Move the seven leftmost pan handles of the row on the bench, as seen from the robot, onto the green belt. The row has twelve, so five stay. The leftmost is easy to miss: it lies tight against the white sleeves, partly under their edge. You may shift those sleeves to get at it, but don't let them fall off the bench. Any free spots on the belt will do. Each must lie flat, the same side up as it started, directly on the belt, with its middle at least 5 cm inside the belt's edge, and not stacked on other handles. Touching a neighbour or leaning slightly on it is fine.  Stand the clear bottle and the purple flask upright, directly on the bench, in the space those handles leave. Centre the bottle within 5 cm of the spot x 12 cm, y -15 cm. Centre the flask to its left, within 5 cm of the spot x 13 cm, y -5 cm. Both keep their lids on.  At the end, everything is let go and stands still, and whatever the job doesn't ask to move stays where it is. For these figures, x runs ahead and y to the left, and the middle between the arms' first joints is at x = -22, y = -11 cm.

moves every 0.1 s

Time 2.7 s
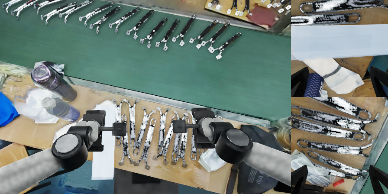C573 R551661266500600500500500600089e606573214 L458660264498600501501501400089e406572209

R496502497501495498500 L496499500503504504500
R491504494502490497500 L490500501505507507500
R484507490503481495500 L485499500509513512500
R478506489504476493500 L480496503513517516500
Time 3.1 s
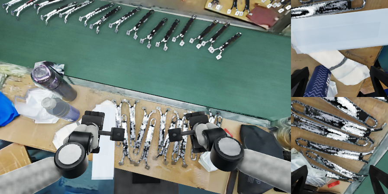C573 R548664263506600504481497598089e604573216 L453660264486598512487510401089e407569208

R474507486504473493460e485491516 L479495501513519518500e508477493
R473506488506471493460e482488519 L478493505515519519500e510477494
R477505494508471492463 L476491512517520520500
R475506495508472492483 L478491512517521519500
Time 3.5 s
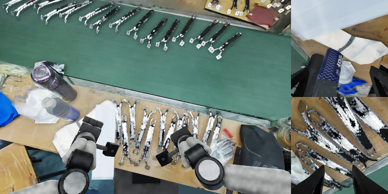C573 R537668256512598515443495582038e597570223 L445659264468588536456519412089e409562205

R474508491507472491500 L476494507515520519500
R475509487506472491500 L476493507515520519500
R476507490506473492500 L478492508516520519500
R478507491505474492500 L479493507516520519500
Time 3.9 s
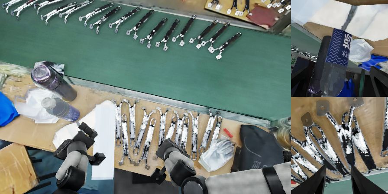C573 R527673250514595528415497553036e588571233 L436656266461567563428520434089e411560203

R483506494504480494500 L480494506515521519500e490513485
R487504495503486496500 L475499499513519519500
R495501499502493497500 L471504494511516519500
L476501496511516518500
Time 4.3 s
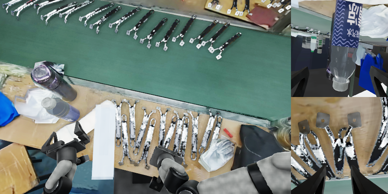C573 R523674247513594533407500538036e582571238 L429653268468540586408510461089e408564199

R502499503 L483502495508513514500
R502499502 L486503495506509510500
R502499502e505504498 L493503496503505505500
R501499502e505504498 L496504497e497503494
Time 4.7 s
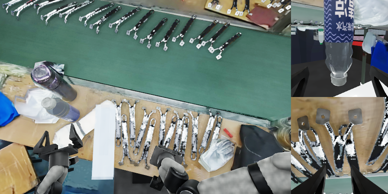C573 R523674248514593534407500537036e582571237 L424653268473530591404501471089e407566199

R502501499 L500502498e497502493
L499502497
L502503496
L502502497
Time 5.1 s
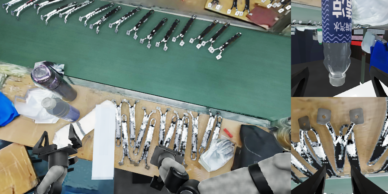C573 R523674248514593534407500537036e582571237 L423653268472530591405501470089e407567198

L501501498
hold
hold
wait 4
R498506502
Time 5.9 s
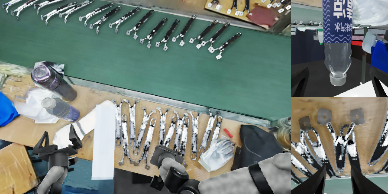C573 R523674248514593534407501537036e582572237 L423653267472530591404500471089e407567198

R497511503
R498515503
R497515502
R497514501
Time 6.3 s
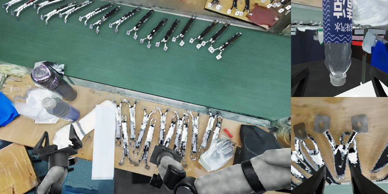C573 R524680249515593533407502538036e581576239 L423653267472530591404500471089e407567198

R497514501e503519500
R498515500e505520499
R502517499
R502512499
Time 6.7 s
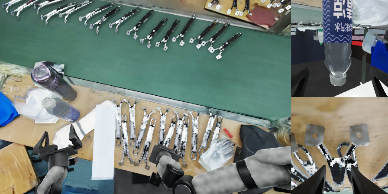C573 R523686249515593533407501538036e582583239 L423653267472530591404500471089e407567198

R499506499
R498500499501499501465
R499499500501499501465e507505495
R499499501501500500475e507505495
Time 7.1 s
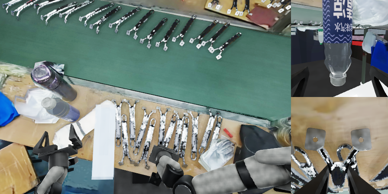C573 R523686249514593535407500537026e583585238 L423653267472530591404500471089e407567198

R501500499500501500475
R501500499500500500475
hold
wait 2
R499499499500497500490
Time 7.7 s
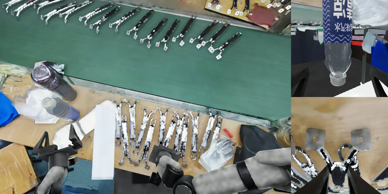C573 R523686249514593535407501537026e584585238 L423653267472530591404500471089e407567198

R499498499500494500490
R501486499500494501490
R504475500500496500490e515479487
R510461504e521468478
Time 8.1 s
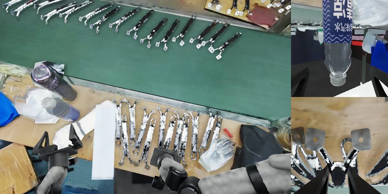C573 R523682248511593534405500530026e586580235 L423653267472530591404500471089e407567198

R517454507501501499490
R535465525502505500490
R549481538501507500490
R561494547501509498490
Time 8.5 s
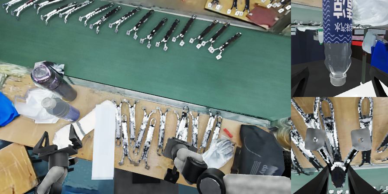C573 R533668255511593534406499533026e596565222 L423653267472530591404500471089e407567198

R560499548501508499490
R557502545500508500490
R557501545500508500490
R556502545500507500490
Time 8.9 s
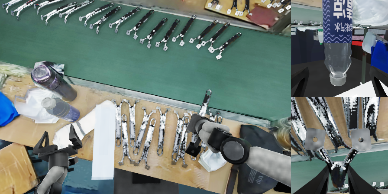C573 R559668278516593534410500543026e599562215 L423653267472530591404500471089e407567198

R555503543500507500490
R555504542499508500490
R553504543499507500490
R550504544500506501490
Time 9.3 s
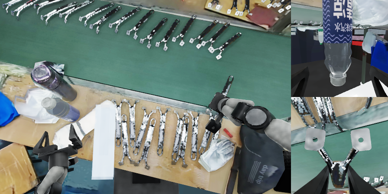C573 R583669297521593532415501552026e599565219 L423653267472530591404500471089e407567198

R548505543500506501490
R544514539500506501490
R539522535500506502490
R518534519499502502490
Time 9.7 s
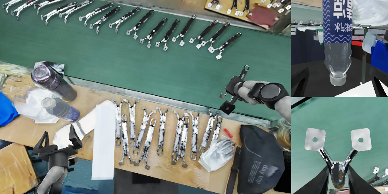C573 R600672312522593531420500560026e596572227 L423653267472530591404500471089e407567198

R503539506
R492532501
R493521502
R500506506501500500522
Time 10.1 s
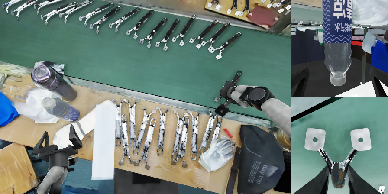C573 R601686312521593529419500559027e594581232 L423653267472530591404500471089e407567198

R502501504501501500522
R499500503500500500519
R498500502
R498500502
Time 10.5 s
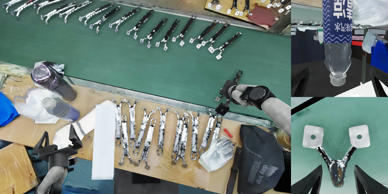C573 R601686313522593529420500560046e593582233 L423653267472530591404500471089e407567198

hold
hold
hold
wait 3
R500488500
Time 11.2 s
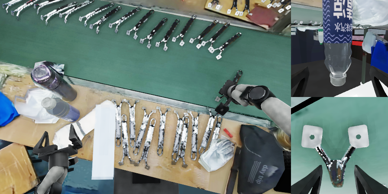C573 R601686313522593529420500559046e593582233 L423653267472530591404500471089e407567198

R500476500
R487467492501497500500
R473467482501495500500
R456482473500493500490
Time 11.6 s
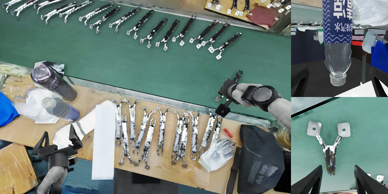C573 R592674309520593532416500554044e596572227 L423653267472530591404500471089e407567198

R449493469500492500490
R444500466499491501495
R446502466499491500500
R448500468500491499500
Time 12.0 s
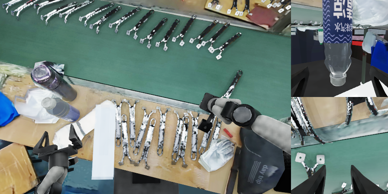C573 R569675295515593533409500542036e597568224 L423653267472530591404500471089e407567198

R445499468501490500500
R444501467500489500500
R443502466500489500500
R441501467500489500500
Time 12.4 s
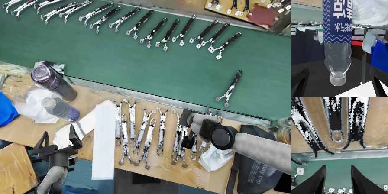C573 R547675281510593536404500528036e595568225 L423653267472530591404500471089e407567198

R441502466500489500500
R444502469500490500500
R447502469499491501500
R460503475499493501500
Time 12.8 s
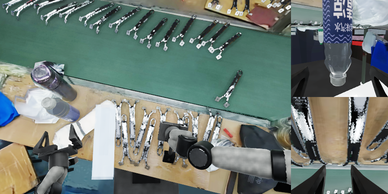C573 R526675270505593537401500514036e591571231 L423653267472530591404500471089e407567198

R471503479499495500500
R487502489
R495501494
R500501496
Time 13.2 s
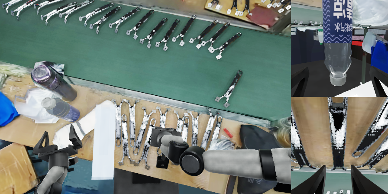C573 R520676267504593537401500511036e588573234 L423653267472530591404500471089e407567198

R501501497
R501501497
R500501497
R500500497
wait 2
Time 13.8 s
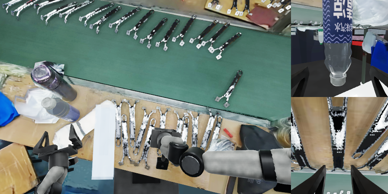C573 R520676266504593537401500511036e588574234 L423653267472530591404500471089e407567198

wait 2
R501509502
R500517503
R499522502
R497522500
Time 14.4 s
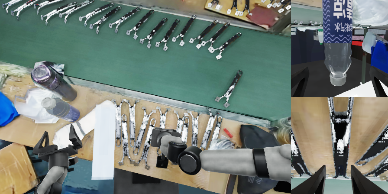C573 R521682267505593537401501512036e587578235 L423653267472530591404500471089e407567198

R496521500
R497520500
R497513500
R497506500
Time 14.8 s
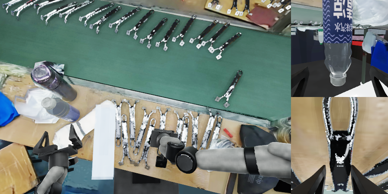C573 R521688266505593536401501512036e586582237 L423653267472530591404500471089e407567198

R497501501500499501464
R498499502500499501464
R498499502500499501475
R498500501500499501475
R498500501500499501476
R498500501
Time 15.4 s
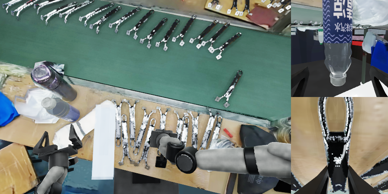C573 R521688266504593536401500511026e586582237 L423653267472530591404500471089e407567198

R498500501
hold
hold
R503488500
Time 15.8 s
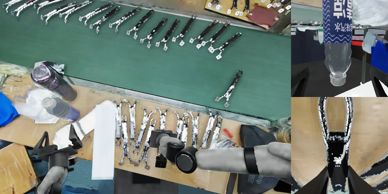C573 R521688266504593536401500510026e586581236 L423653267472530591404500471089e407567198

R506475500
R512459503500502500490
R518453506
R535464525502507500490
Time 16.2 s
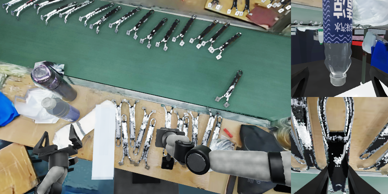C573 R526674267504594535401500511026e591570231 L423653267472530591404500471089e407567198

R549479541502512500490
R560493546501514499490
R559499545501514499490
R555500545501513500490
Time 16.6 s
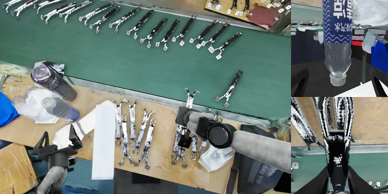C573 R546671284510593536404500527026e595565225 L423653267472530591404500471089e407567198

R554501544500513500490
R555503542499513500490
R554503543500513500490
R551504543500512501490
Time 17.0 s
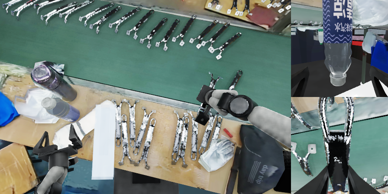C573 R572671306518593533411501546026e594569228 L423653267472530591404500471089e407567198

R548505543499511501490
R544513540500511501490
R539520536500511501490
R518533518499506501490
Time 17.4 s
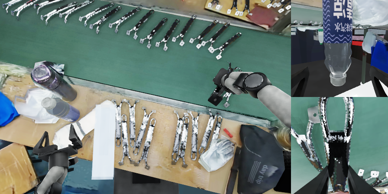C573 R592676322523593530420500560025e590578235 L423653267472530591404500471089e407567198

R502539506
R492533501
R493522502
R498507504501499500523
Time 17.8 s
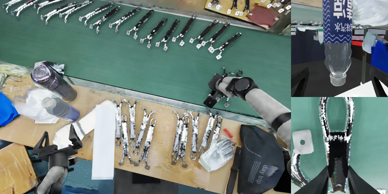C573 R590688322521593529420500560026e586586239 L423653267472530591404500471089e407567198

R501501503501500500523
R499500502500500500519
R499499503
R498499502
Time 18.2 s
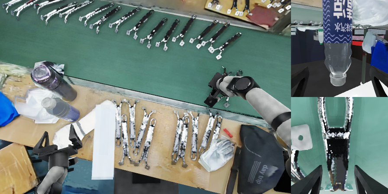C573 R591688323521593529420500560046e586587239 L423653267472530591404500471089e407567198

R498499501
R499500501
hold
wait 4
R499487500
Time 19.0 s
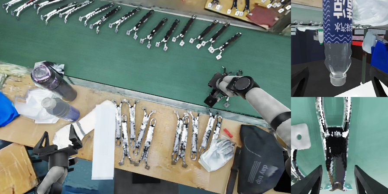C573 R590688323521593529420500559046e587586239 L423653267472530591404500471089e407567198

R499475500
R490463492501499500500
R481459481501498499500
R465475468500496500489
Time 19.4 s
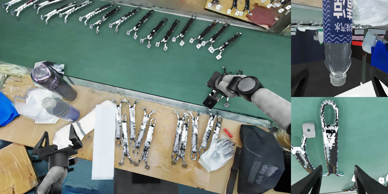C573 R584677319521593530418500557046e591577235 L423653267472530591404500471089e407567198

R457489462500495500489
R452499456499495500495
R450501454499495500500
R451499457500495500500
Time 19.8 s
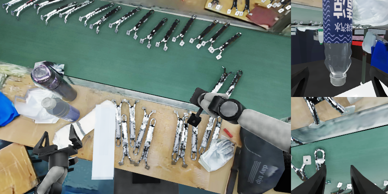C573 R561675299517593532412499548035e594571229 L423653267472530591404500471089e407567198

R451498460500494500500
R451500459500494499500
R449501458500494499500
R445501458500493500500
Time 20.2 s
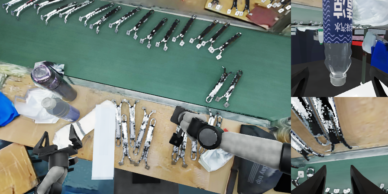C573 R540675282515593534409500541035e592571230 L423653267472530591404500471089e407567198

R446500459500493500500
R446501458499493500500
R445502456499493500500
R447503457499493500500
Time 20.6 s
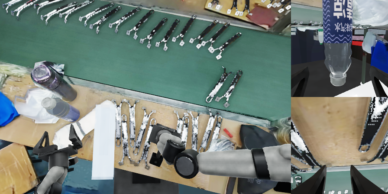C573 R519675265512593536405500532035e585575237 L423653267472530591404500471089e407567198

R450503458499493500500
R462502469499494500500
R472502475499495500500
R489501488
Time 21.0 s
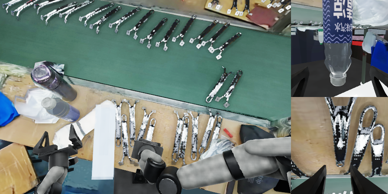C573 R505675254509593536403500525035e575581243 L423653267472530591404500471089e407567198

R497502493
R502501498
R503501499
R503501498
R503501498
R502501499
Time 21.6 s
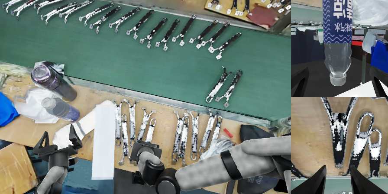C573 R505676253509593536403500525035e574582244 L423653267472530591404500471089e407567198

hold
hold
R500509501
R499517501
R499522501
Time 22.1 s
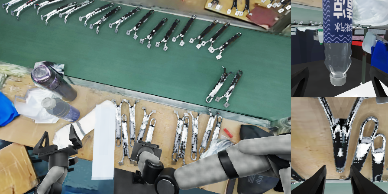C573 R505679253511593536403501526035e574584244 L423653267472530591404500471089e407567198

R497521501
R497519501
R498519500
R498513500
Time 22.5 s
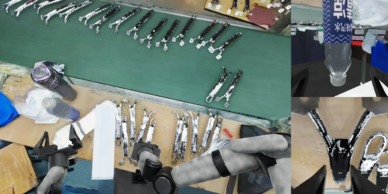C573 R505686253511593536403501526035e572590245 L423653267472530591404500471089e407567198

R498506500
R497501501500499501466
R498499502500500501466e505504497
R499499502500500501475e505504497
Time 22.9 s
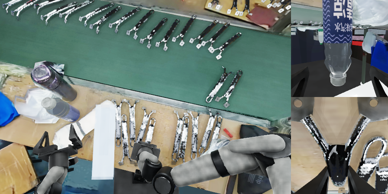C573 R504688253510593536403501525026e572592244 L423653267472530591404500471089e407567198

R501501500500500500475
R500501500500500500475
hold
R503488499
R507475498
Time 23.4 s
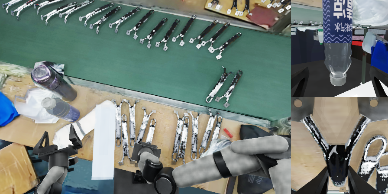C573 R505685252509593535403500525026e575590243 L423653267472530591404500471089e407567198

R513460502
R520454508
R534466528501505499490
R545481546501508500490
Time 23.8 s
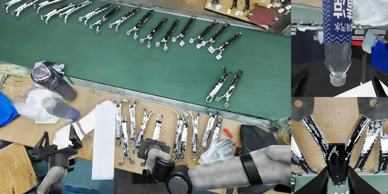C573 R513671258509594534404500527026e584576238 L423653267472530591404500471089e407567198

R554494556502510500490
R554499556501510499490
R551501554500509499490
R549500554501508500490
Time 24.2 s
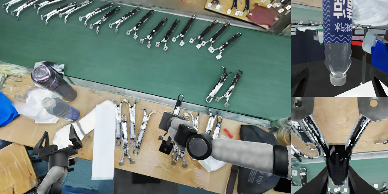C573 R534670281515593534408501538026e591571231 L423653267472530591404500471089e407567198

R549502553501508501490
R548502552500509501490
R547502551500509501490
R546502552500508501490
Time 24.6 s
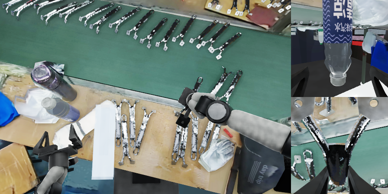C573 R552671300518593532412501548026e593571231 L423653267472530591404500471089e407567198

R544503552500507501490
R541503552500507501490
R536512547500507501490
R532520543500507502490
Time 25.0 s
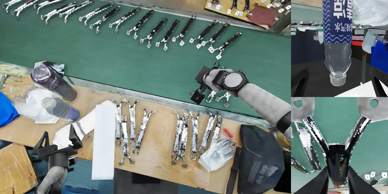C573 R573674324523593530419501559026e587579238 L423653267473530591404500471089e407567198

R514531523
R500536508
R491531502
R491521502
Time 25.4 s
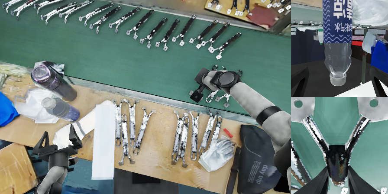C573 R575687327522594528420501560026e582589243 L423653267473530591404500471089e407567198

R497506505502499500522
R499501504502500500522
R498500503501500501519
R498500502
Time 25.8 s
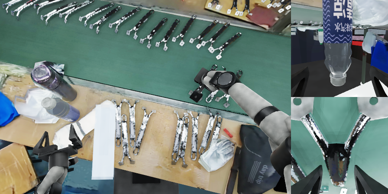C573 R576688328523593529420501560046e581590243 L423653267473530591404500471089e407567198

R498499502
R498499502
R498499502
R498499502
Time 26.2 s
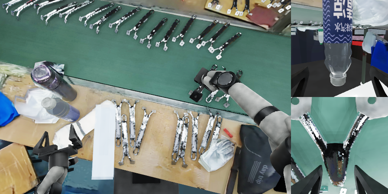C573 R575688328522593529420500560046e581590243 L423653267473530591404500471089e407567198

R499499501
hold
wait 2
R500487500
R500475500
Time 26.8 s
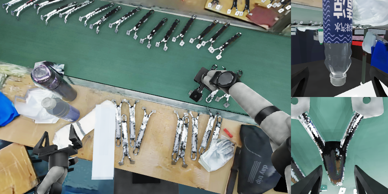C573 R575685329521593530420499560046e582588242 L423653267473530591404500471089e407567198

R489464491500498499500
R478462481500497499500
R461477468500495500490
R454491462500495499490
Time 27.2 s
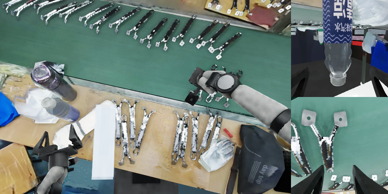C573 R562673320519593532416499554038e587578238 L423653267473530591404500471089e407567198

R450500456499495499495
R449503456499494500500
R449501457500494500500
R451499460500494499500
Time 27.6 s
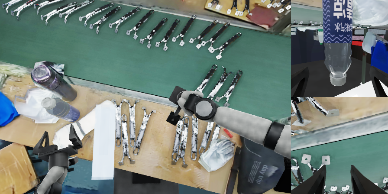C573 R541675301516593532412499547036e588576236 L423653267473530591404500471089e407567198

R448500459500493499500
R444500459500493499500
R444501457500493499500
R444501457500493500500
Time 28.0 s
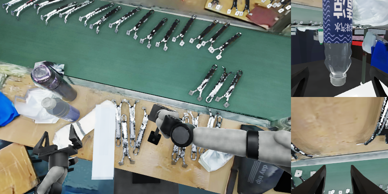C573 R519675284514593534408500539036e582579240 L423653267473530591404500471089e407567198

R446501459500493500500
R449502461500493500500
R461502468499494500500
R471501475499496500500
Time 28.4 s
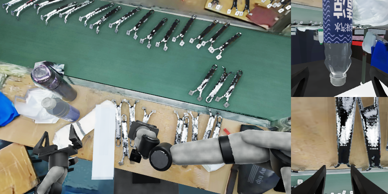C573 R501676270511593535405500531036e574583245 L423653267473530591404500471089e407567198

R487500489
R496501494
R501501497
R502501498
R502501498
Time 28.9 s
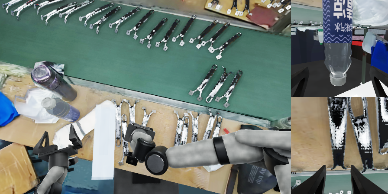C573 R499676269511593535405500530036e571584246 L423653267473530591404500471089e407567198

R501501498
hold
hold
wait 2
R500508501
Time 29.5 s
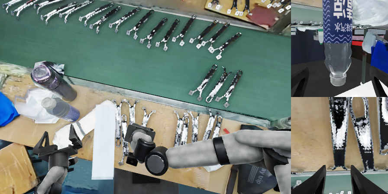C573 R499676268511593535405500530036e571584246 L423653267473530591404500471089e407567198

R500516503
R500522503
R499521502
R497520500
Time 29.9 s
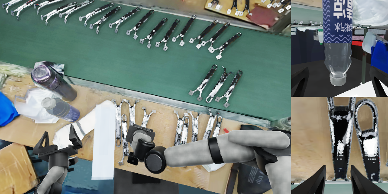C573 R500684268512593535405501530036e570590246 L423653267473530591404500471089e407567198

R497519501
R498512502
R498506501
R498501503501500501465
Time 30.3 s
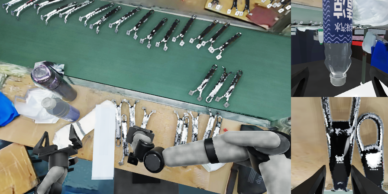C573 R499688268512593534405501530031e569593246 L423653267473530591404500471089e407567198

R499499503501500501465
R500499503501500500476
R499499503501500500475
R500500502500500500475
R499500502
R499499502
hold
R503488500
R506475499
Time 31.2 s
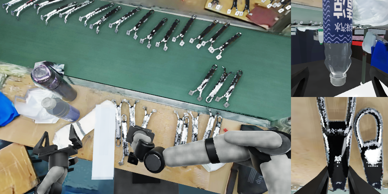C573 R500686268511593535405500530026e570590246 L423653267473530591404500471089e407567198

R513461501
R519454505
R534465526501505500490
R546480542501508500490
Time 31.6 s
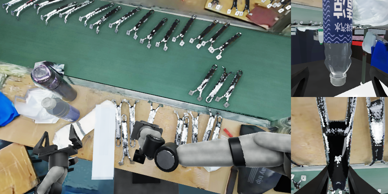C573 R508671273511593534405500531026e578579242 L423653267473530591404500471089e407567198

R554494552501510499490
R554500554500509499490
R549501553500509500490
R548501551500509500490
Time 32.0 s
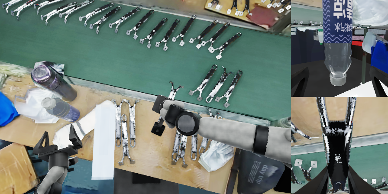C573 R528671296517593534410501543026e585575238 L423653267473530591404500471089e407567198

R548503549500508501490
R548504550500508501490
R548504550499509500490
R545504549499508501490
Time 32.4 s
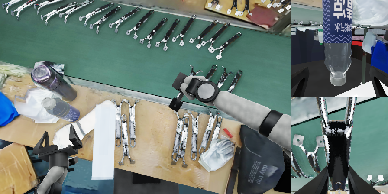C573 R549672318521593531416501554026e584579240 L423653267473530591404500471089e407567198

R535512544500506502490
R532520541500507501490
R517532522499503500490
R501537507
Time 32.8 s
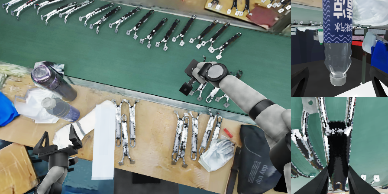C573 R563680332524592530421501561026e578587245 L423653267473530591404500471089e407567198

R490531499
R491521499
R497507503501500501522
R500501504501501501522
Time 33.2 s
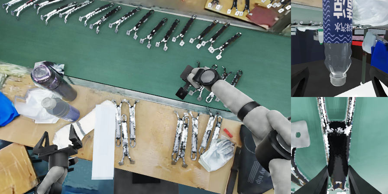C573 R560688331522593529420501560035e574592247 L423653267473530591404500471089e407567198

R499500502501500501520
hold
hold
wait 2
R500488500
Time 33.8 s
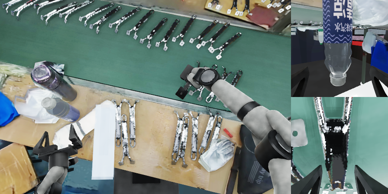C573 R560688332521593530419500559047e575591246 L423653267473530591404500471089e407567198

R500474500
R490463490500497499500
R481459479500494499500
R465475464499491500490
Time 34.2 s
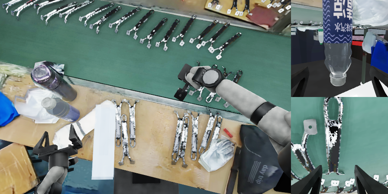C573 R552675326519593532415499553044e581583243 L423653267473530591404500471089e407567198

R459490456500490500490
R455499450499489500495
R454501450499488500500
R455498454500488499500
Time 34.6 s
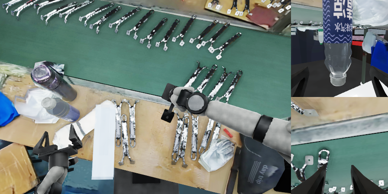C573 R535675307513594533408499540036e584578240 L423653267473530591404500471089e407567198

R455497455501488499500
R453499453500488499500
R450500452500487500500
R448499453500486500500
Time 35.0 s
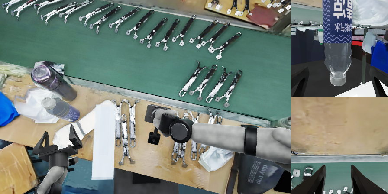C573 R516675287508593535403499523036e582578240 L423653267473530591404500471089e407567198

R450499452500487499500
R449499452500487500500
R448500451500486500500
R451500453500487500500
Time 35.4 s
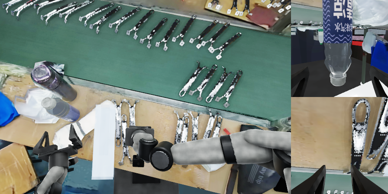C573 R495675266501593537400500502036e573582245 L423653267473530591404500471089e407567198

R453501453500488500500
R464500464500491500500
R474500473499493500500
R488500487500497499500
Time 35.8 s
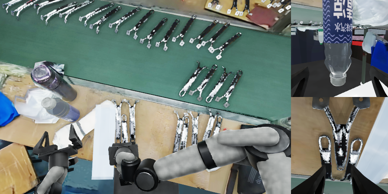C573 R481675253496593537401499490036e563586249 L423653267473530591404500471089e407567198

R497501495
hold
R502501499
R502501499
R502501499
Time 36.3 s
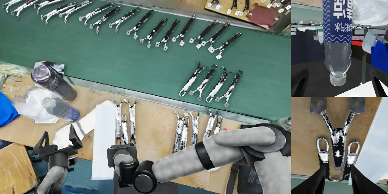C573 R481675252496593537401500489036e562587249 L423653267473530591404500471089e407567198

hold
hold
hold
R499508501
R499516503
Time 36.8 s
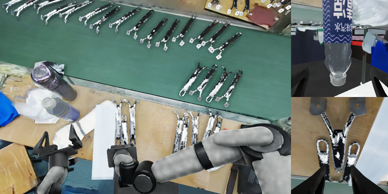C573 R481677252497593537401501490036e562588249 L423653267473530591404500471089e407567198

R500518503
R499514501
R497512500
R498513500
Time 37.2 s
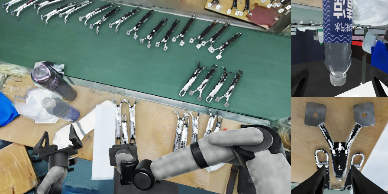C573 R481683252497593537401501490036e560592249 L423653267473530591404500471089e407567198

R498513501
R498513500
R498509500
R499505500
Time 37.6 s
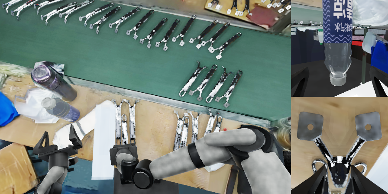C573 R481688252497593537401501490036e559595249 L423653267473530591404500471089e407567198

R499501501500500501464
R499499502500500501464
R499499501500500501475
R499499501500500501475
R499499501500500501475
R499499502
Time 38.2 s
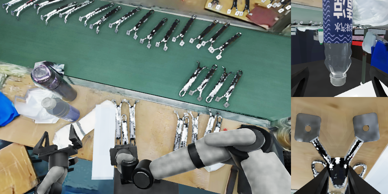C573 R481688252497593537401501490026e559595249 L423653267473530591404500471089e407567198

R499499502
hold
hold
hold
R503489500
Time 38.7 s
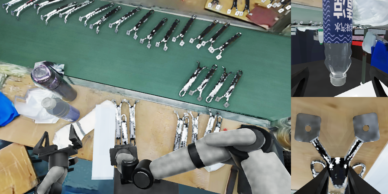C573 R481687252496593537401500490026e560594249 L423653267473530591404500471089e407567198

R505477500
R508462505
R511455509
R522466530501507499490
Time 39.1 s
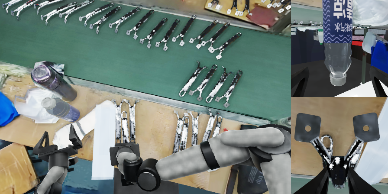C573 R484673254495593536400498490026e566585248 L423653267473530591404500471089e407567198

R531480547500514499490
R536494560500517498490
R534500561500515499490
R532502559500515499490
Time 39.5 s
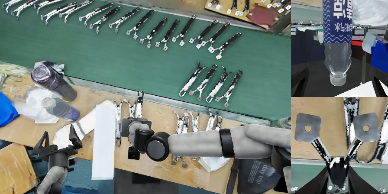C573 R496670278504593537401500512026e573580246 L423653267473530591404500471089e407567198

R531502558500515500490
R531504557499515500490
R531504557499515500490
R530503557500515500490
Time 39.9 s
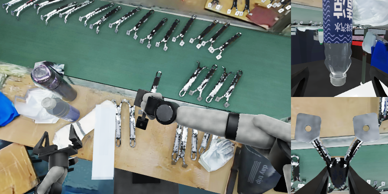C573 R510671303513593535406501534026e573582246 L423653267473530591404500471089e407567198

R526503556500515500490
R523504555499514501490
R523505555499513501490
R520515547499512501490
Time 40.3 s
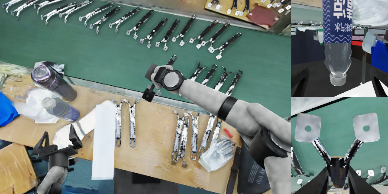C573 R522672328520593532415500553026e566587250 L423653267473530591404500471089e407567198

R514524539499511501490
R502532519499505500490
R493533503
R488526497
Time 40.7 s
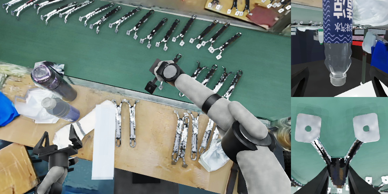C573 R525684335523593529420501560026e556595252 L423653267473530591404500471089e407567198

R491518499
R498507502500500501522
R498502501500500500522
R497500500500500500519
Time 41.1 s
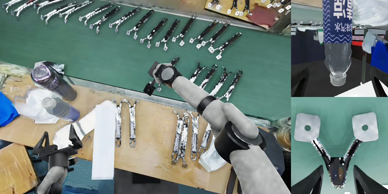C573 R524688335522593529420500560045e554597252 L423653267473530591404500471089e407567198

R498499501
hold
hold
hold
hold
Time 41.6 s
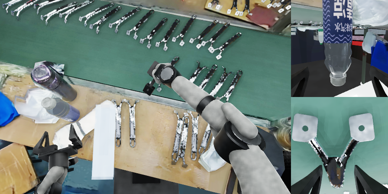C573 R523687336522593529420500560046e554597252 L423653267473530591404500471089e407567198

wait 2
R500488500
R500475500
R491465485500494500500
R484464471501489500500
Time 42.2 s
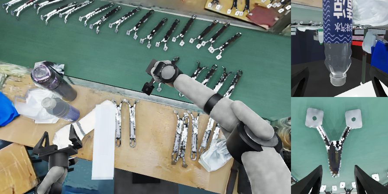C573 R519677332519593531416499554046e560592252 L423653267473530591404500471089e407567198

R476481453500486500491
R475495445500485499491
R472504439498484499495
R469503440499483500500
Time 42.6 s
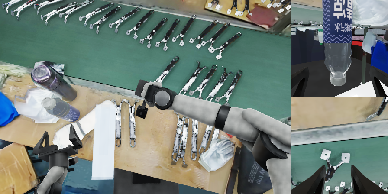C573 R507675308512593534405500532037e569586248 L423653267473530591404500471089e407567198

R467500443500482500500
R467501443500482500500
R468502445500483500500
R469501448500483500500
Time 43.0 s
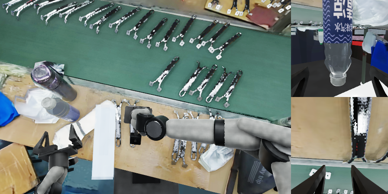C573 R494676285503593536400500507037e570584248 L423653267473530591404500471089e407567198

R474500460500487501500
R480500470500491501500
R492500486501496500500
R499500494
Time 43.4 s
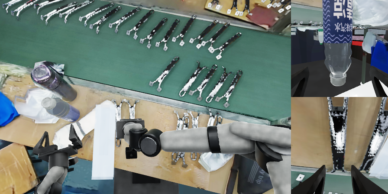C573 R488676275498593536400499496037e568584248 L423653267473530591404500471089e407567198

hold
R501500498
R501500497
R501500498
R501501498
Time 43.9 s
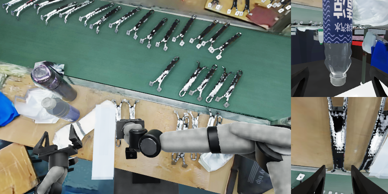C573 R488676275498593537400499496037e568584248 L423653267473530591404500471089e407567198

hold
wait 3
R499508502
R499516503
R499522502
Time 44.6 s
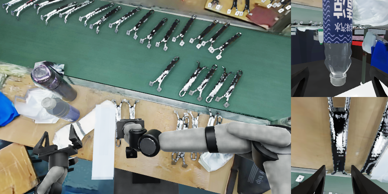C573 R488680276499593537400500496037e566586248 L423653267473530591404500471089e407567198

R499523499
R497521499
R497520500
R498513500
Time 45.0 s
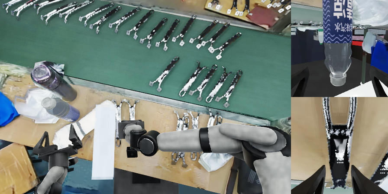C573 R488687275499593537400501496037e565591249 L423653267473530591404500471089e407567198

R498507499
R497502500500500501464
R498500501500500501464
R499500501499500500476
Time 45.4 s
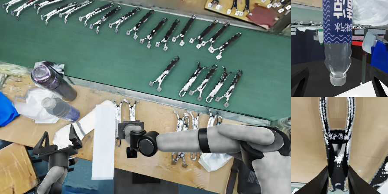C573 R488688275499593537400500496026e564592249 L423653267473530591404500471089e407567198

R500500501499500500476
R500501500500500500476
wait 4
R503494503
R508487506
R513471505
R512457504
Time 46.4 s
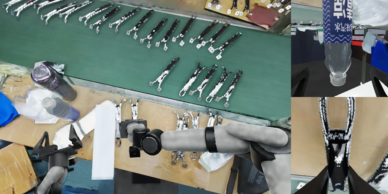C573 R491684276499593536400501496026e567588248 L423653267473530591404500471089e407567198

R521458516500506501490
R535467529500512500490
R548484544501515499490
R550495549501516499490
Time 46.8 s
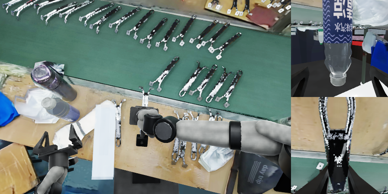C573 R503670289504593537401500510026e575578245 L423653267473530591404500471089e407567198

R549502552500517499490
R548503551500518500490
R546504548500518501490
R545504547499517501490
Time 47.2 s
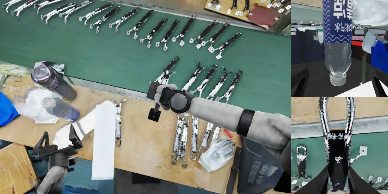C573 R522671311514593535406501535026e577579244 L423653267473530591404500471089e407567198

R545505548499516501490
R543506549500516501490
R534515541500515501490
R528524534499514501490
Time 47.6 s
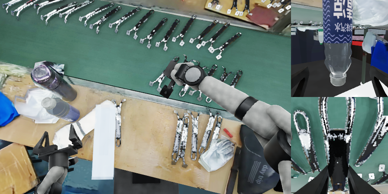C573 R541675331522593531418500557026e573585247 L423653267473530591404500471089e407567198

R512532517499507501490
R500534504
R492527499
R493519500
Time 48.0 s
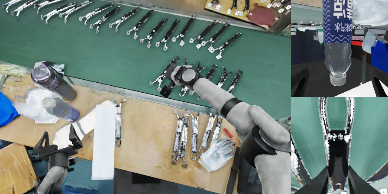C573 R542687332522593528420501560026e567593250 L423653267473530591404500471089e407567198

R499507503501499500522
R500502502501500500522
R500501501500500500520
hold
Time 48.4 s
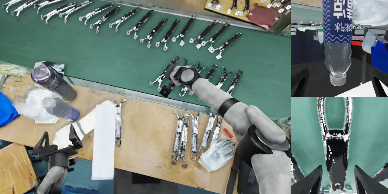C573 R542688333522593529420500560046e566594250 L423653267473530591404500471089e407567198

hold
hold
hold
R500488500
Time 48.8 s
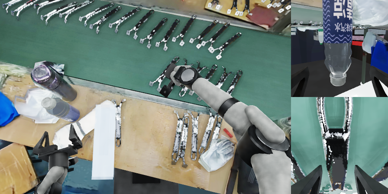C573 R542688333522593529420500560047e566593250 L423653267473530591404500471089e407567198

R500476500
R492464490500497500500
R486460479501494500500
R474476462500492500496
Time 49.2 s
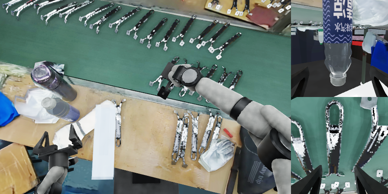C573 R536675327519593532415499553046e573586247 L423653267473530591404500471089e407567198

R470490452500492499500
R465501445499490499500
R463503444499489500500
R464500448500489499500
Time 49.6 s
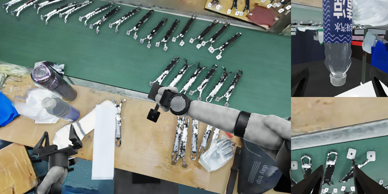C573 R520676304514593533408499540043e577582244 L423653267473530591404500471089e407567198

R464499450500489499500
R462500449500489500500
R460501448500489500500
R458501446500488499500
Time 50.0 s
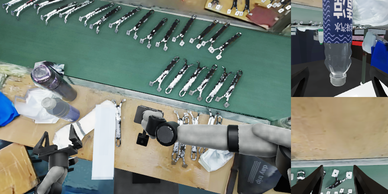C573 R505676283509593535403500525043e575582245 L423653267473530591404500471089e407567198

R458501446500488499500
R457501446500487500500
R457501446500488500500
R460501448500489500500
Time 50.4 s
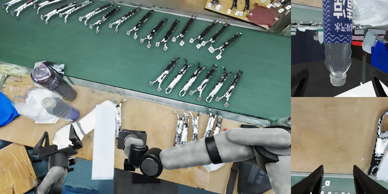C573 R489677262503593537400500508043e566585248 L423653267473530591404500471089e407567198

R461502449499489500500
R471501461499491500500
R478500471499494500500
R491500486
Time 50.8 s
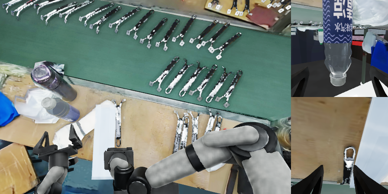C573 R478677248499593537400500497043e557589250 L423653267473530591404500471089e407567198

R498501493
R503501499
R503501499
R503501499
R503501499
R503501499
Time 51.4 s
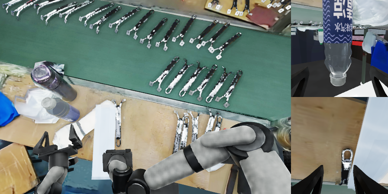C573 R478677247499593537400500496043e556590250 L423653267473530591404500471089e407567198

hold
hold
hold
hold
R499507501
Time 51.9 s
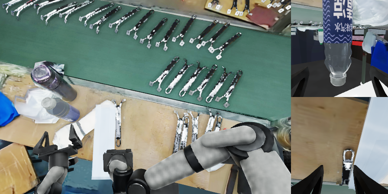C573 R478677247499593536400500497043e556590250 L423653267473530591404500471089e407567198

R498514502500499501500
R498523501
R497527500
R496522498
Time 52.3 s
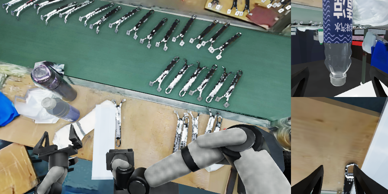C573 R479686247500593536400501497043e555595250 L423653267473530591404500471089e407567198

R496516500
R492507500
R490503500
R486500500
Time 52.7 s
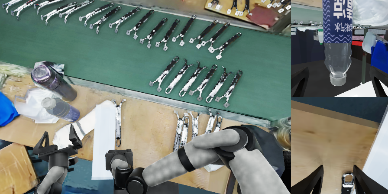C573 R477690247499593536400500496043e553598249 L423653267473530591404500471089e407567198

R485500501
R488500502
R491499503
R495500511
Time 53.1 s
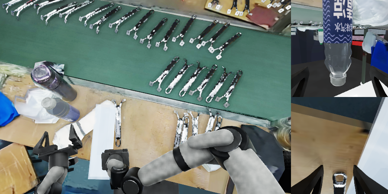C573 R473690248498593537400500495043e551599249 L423653267473530591404500471089e407567198

R497500518
R498500528
R499500533
R501499540
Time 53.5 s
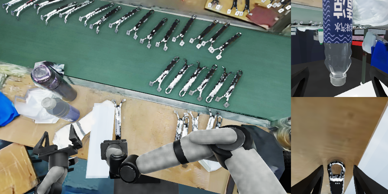C573 R472690258498593537400500495043e551598250 L423653267473530591404500471089e407567198

R501499540
R500499534
R500498530
R500498518
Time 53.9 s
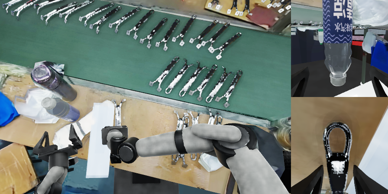C573 R472689271499593537400500496043e551596251 L423653267473530591404500471089e407567198

R500498511
R499499504499500500460
R499498503500500500460
R499498502500500501474
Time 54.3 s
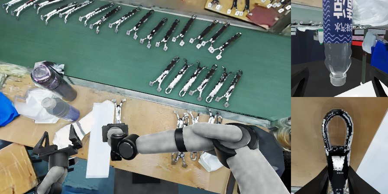C573 R472689273499593537400501496025e551596251 L423653267473530591404500471089e407567198

R499498502500500501476
R499499502500500500476
R498499502500500501476
R498499500
R498499500
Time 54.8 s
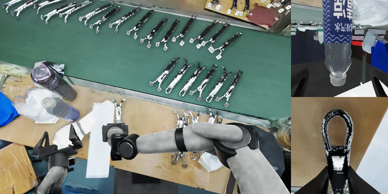C573 R472689273498593537400500495025e551595251 L423653267473530591404500471089e407567198

hold
hold
R507499502
R514498504
R519497505
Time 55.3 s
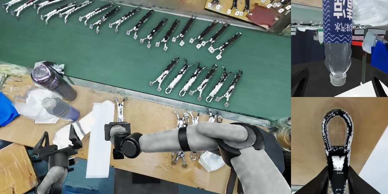C573 R475688274498593537400499496025e554594251 L423653267473530591404500471089e407567198

R518497503
R510482500
R505468499
R505458510500503499490
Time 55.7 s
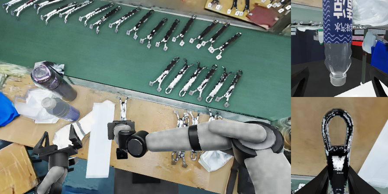C573 R479682274497593536400499496025e558588251 L423653267473530591404500471089e407567198

R510458520500507499490
R524476540501513499490
R532492554501516498490
R537503561500518498490
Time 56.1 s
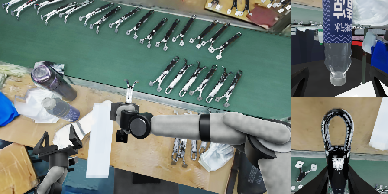C573 R485670293504593537401499514025e561582251 L423653267473530591404500471089e407567198

R536506560499519499490
R532508556499518499490
R530508555499518499490
R526508554499517500490
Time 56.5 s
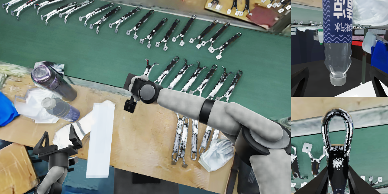C573 R499671319514593535408499540025e557586252 L423653267473530591404500471089e407567198

R526509554499516500490
R523518547499515500490
R519526540499514499490
R504534518499506500490
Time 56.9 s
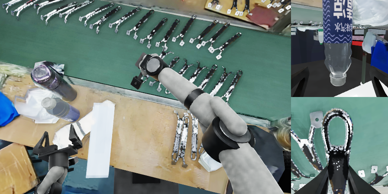C573 R511677340523593531420499561025e543592254 L423653267473530591404500471089e407567198

R492537499
R487530494498497501490
R493522495
R497511498500500499523
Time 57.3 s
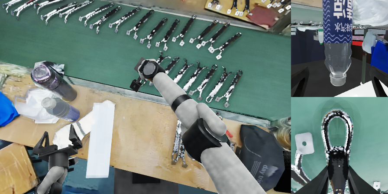C573 R509687339521593530420499560026e535597254 L423653267473530591404500471089e407567198

R499507498500500499523
R498503498500499499519
R499502499
R500502499
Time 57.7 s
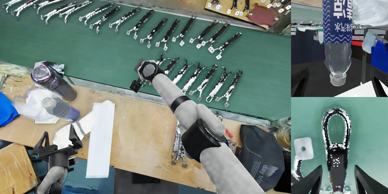C573 R509688339522593530420499560046e535598254 L423653267473530591404500471089e407567198

R500501499
R499502498
hold
hold
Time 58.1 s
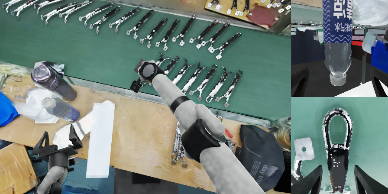C573 R509688339522593530419500559046e535597254 L423653267473530591404500471089e407567198

hold
R499486500 L498501510
R500473500 L496502520
R518452501502501500510 L496501527
R537443498502502499510 L496502527e497506502
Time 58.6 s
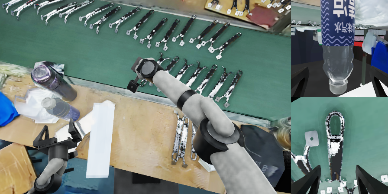C573 R507678335518594529418498557053e542589253 L422654275473530591404501471089e407568200

R563453489501502497520 L496502524e497506500
R578463486502503497515 L493505516
R579472482501503498522 L493508513
R571474482501503499515 L493503520
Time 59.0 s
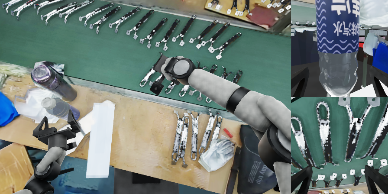C573 R533664328522593529419501559079e566574248 L419655282472531591404500471089e406570201

R552477487501502500514 L496501522
R538482491501501500508 L497502520
R519491495 L498502512
R506498497 L499502506
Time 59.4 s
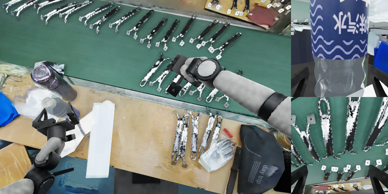C573 R546659325523593529420501560089e575567243 L418655289473530591404501471089e406571203

L500502502499500500460
L500501502500500500460
L501500502500500500460
L501500502500500500460
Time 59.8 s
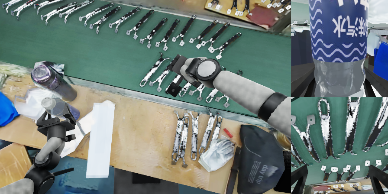C573 R546659325522593529420500560089e575567243 L418655289472531591404500471063e406571203

L501499502500500500460
L501499502500500500460
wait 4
L500489499
L500478498
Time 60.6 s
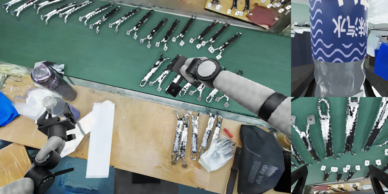C573 R546659325522593529420500560089e575567243 L419654289473532591404499471063e407569202

L500460498
L497449499
L506448498503503500490
L515453496503507500490
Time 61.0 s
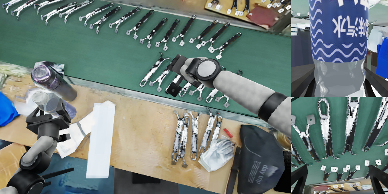C573 R546659325522593529420500560089e575567243 L421638288476532592403500475063e407559191

L538470493502513500490
L555483492502518500490
L567493491501522499490
L568496492502522499490
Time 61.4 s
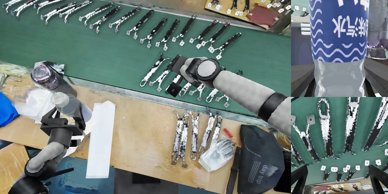C573 R546659325522593529420500560089e575567243 L439633285496533594400500496063e408556187

L568497492502522500490
L570498491501523500490
L571498490501524499490e500509521
L571498490502523499490e501510525
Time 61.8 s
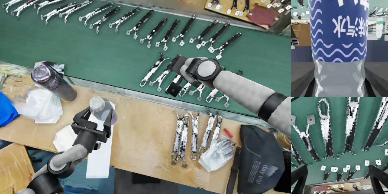C573 R546659325522593529420500560089e575567243 L470634282529532590405499530063e408559196

L569500490501523498490
L570501488500523499490
L570498490502522499490
L569500490502521499490
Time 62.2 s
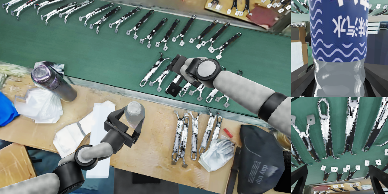C573 R546659325522593529420500560089e575567243 L494635279552532579416500555063e410563208

L561507490501521499490e521511542
L550514491501521499490e524511540
L530522495501512499490
L516528496500504499490
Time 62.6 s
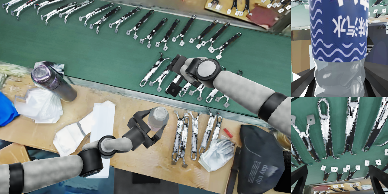C573 R546659325522593529420500560089e575567243 L515643276571532563433500575063e418570225

L507531496
L503528498e512517515
L502520499e512510513
L502513499
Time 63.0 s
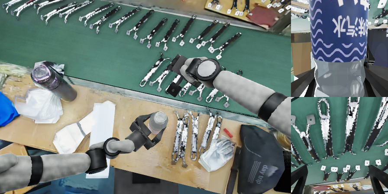C573 R546659325522593529420500560089e575567243 L516655275571533562434501575063e422577230

L501504501
hold
L500499500501500499528
L500499500501500499528e504497503
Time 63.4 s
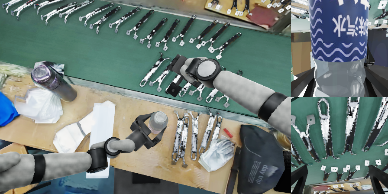C573 R546659325522593529420500560089e575567243 L516655276571531563434501575075e423578231

L499499500501500499525e504497503
L498501499500500501506
L497500502
L498500501
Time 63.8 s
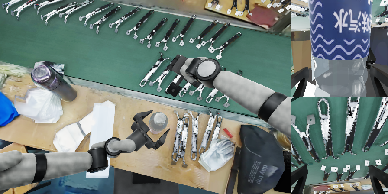C573 R546659325522593529420500560089e575567243 L517654276572530563434501575089e424578231

hold
hold
hold
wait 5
L491498492
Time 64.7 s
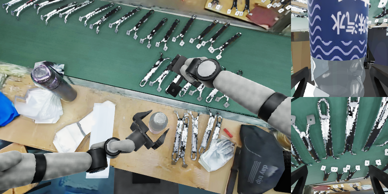C573 R546659325522593529420500560089e575567243 L515655275571531563434501575089e423577231

L481496484
L469494474
L464490469
L452492483501492500500
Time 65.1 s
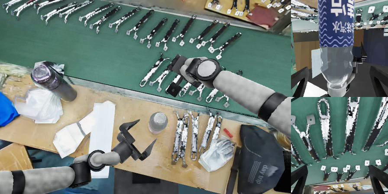C573 R546659325522593529420500560089e575567243 L502654266569532565432500573089e417571223

L444493499501484499500
L438496513501479499500
L436499519500477500500
L434501523500475500500
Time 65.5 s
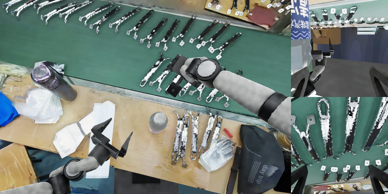C573 R546659325522593529420500560089e575567243 L481652270552530580416501554089e412568212

L431503524500474501500e486501474
L432504523499474500500e488503476
L431504522499473500500
L433505520499474500500
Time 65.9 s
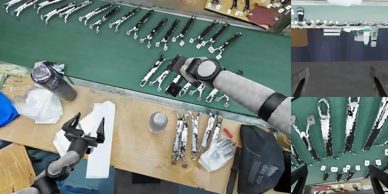C573 R546659325522593529420500560089e575567243 L449653280514531594401500514089e408568204

L433502523500474500500
L437501522500475500500
L441503519500477500500
L455502515500483500500
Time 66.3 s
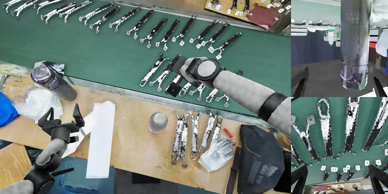C573 R546659325522593529420500560089e575567243 L423653289481531593402500480089e407569203

L468502510500488500500
L486502504500494500500
L495502501
hold
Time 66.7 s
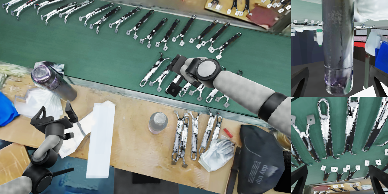C573 R546659325522593529420500560089e575567243 L417654290473531591404500472089e407570204

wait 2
L498501511
L496501521
L495501527
L498504526
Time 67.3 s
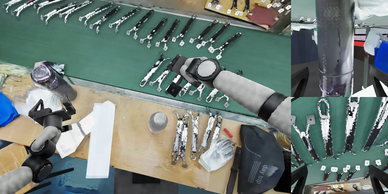C573 R546659325522593529420500560089e575567243 L413653299472530591405500470089e407571207

L497504523
L498504521
L498504520
L498504520
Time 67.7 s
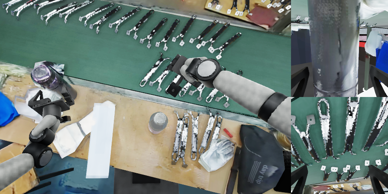C573 R546659325522593529420500560089e575567243 L411654308472530591405500470089e408574211

L498504519
L498504519
L500504512
L502503505
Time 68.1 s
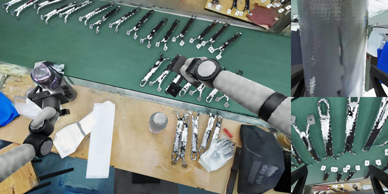C573 R546659325522593529420500560089e575567243 L409654314472530591404500471089e409576214

L503503501499501499460
L502502501499501499460
L501501500499500500460
L501502499499500500460
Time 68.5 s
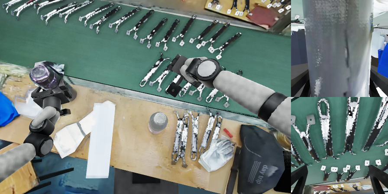C573 R546659325522593529420500560089e575567243 L409655314473530591404500471072e409576214

L501502499499500500460
L501501500500500500460
hold
hold
L502501499
L501501500
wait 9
L501489499
L501477498
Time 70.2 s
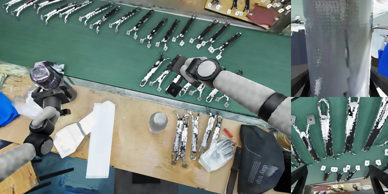C573 R546659325522593529420500560089e575567243 L410655314473531591404500471072e409576214

L501459498
L496441501
L501432503506503501490
L510432502507508501490
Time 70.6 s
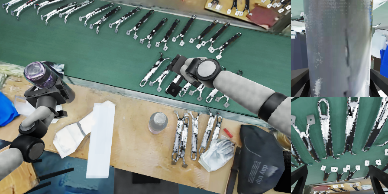C573 R546659325522593529420500560089e575567243 L414642310477536591403500475072e408565206

L534455489505515501490
L551472480504519501490
L560481478504522499490
L560483479505523499490
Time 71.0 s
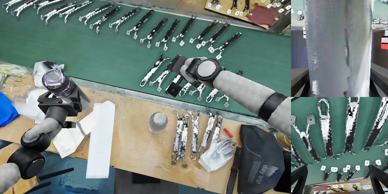C573 R546659325522593529420500560089e575567243 L433638301500537593400501499072e408560199

L557481480506522500490
L559482480506523500490
L561484479505523499490
L562485479505523499490
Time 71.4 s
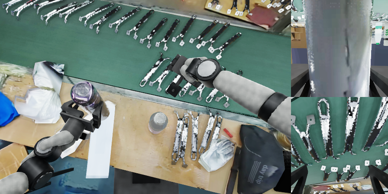C573 R546659325522593529420500560089e575567243 L459639289532535588406501534072e409560199

L566486478505523499490
L565489478504522499490
L557496480504522499490
L550501482504522498490
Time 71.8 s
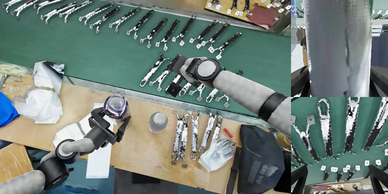C573 R546659325522593529420500560089e575567243 L482639281556534576419501559072e410561205

L531513490503514498490
L514521498503505499490
L505522503
L503519505503500499490
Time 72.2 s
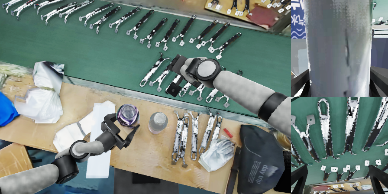C573 R546659325522593529420500560089e575567243 L490653276565534568427502569072e412570215

L503511506503500499490
L503504507503500498490
L501501505e507500509
L498500504e506496507
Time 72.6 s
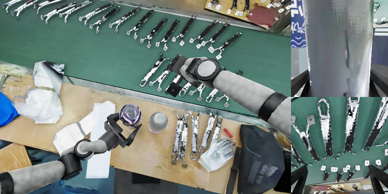C573 R546659325522593529420500560089e575567243 L492655277566530568428502569072e413574219

L497499503501500502519
L497498504501500501519
L497499503501500501517
L495498504
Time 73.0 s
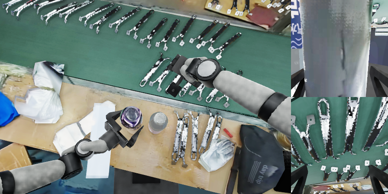C573 R546659325522593529420500560089e575567243 L492655278567530568428502569089e414574220

L496498502
L497498502
hold
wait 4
L491499492
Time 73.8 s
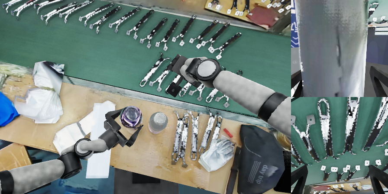C573 R546659325522593529420500560089e575567243 L491654278566530569428501569089e414573218

L483497483
L473495472
L469491466
L465486467
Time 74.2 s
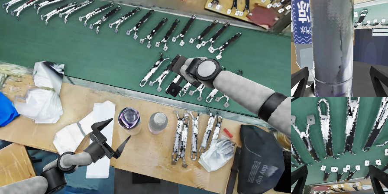C573 R546659325522593529420500560089e575567243 L478654267565532569427500568090e410568209

L465482470
L472481480
L479483486
L492488493e496495479
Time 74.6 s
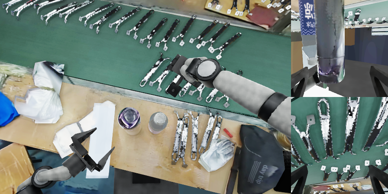C573 R546659325522593529420500560089e575567243 L467648259565532569427500569090e408561197

L500494498e497500489
L504499498
L506500496
L506499497
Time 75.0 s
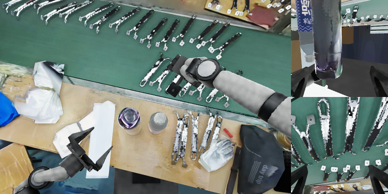C573 R546659325522593529420500560089e575567243 L466646259564530570426499568090e408561194

L506500497
L504500498
L503500499
hold
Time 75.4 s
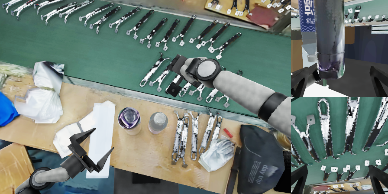C573 R546659325522593529420500560089e575567243 L467647258565530569427500568090e408561194

hold
hold
hold
hold
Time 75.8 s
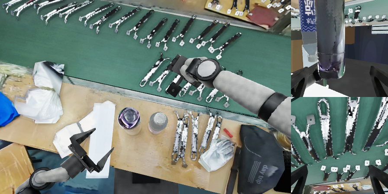C573 R546659325522593529420500560089e575567243 L467647258565530569427500569090e408561194

hold
hold
hold
hold
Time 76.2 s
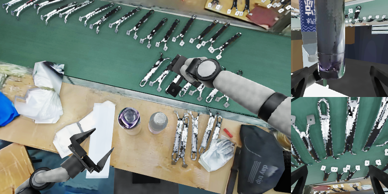C573 R546659325522593529420500560089e575567243 L467647258565530569427500569090e408561194

hold
hold
hold
hold
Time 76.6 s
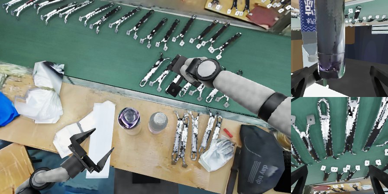C573 R546659325522593529420500560089e575567243 L467647258565530569427500569090e408561194

done
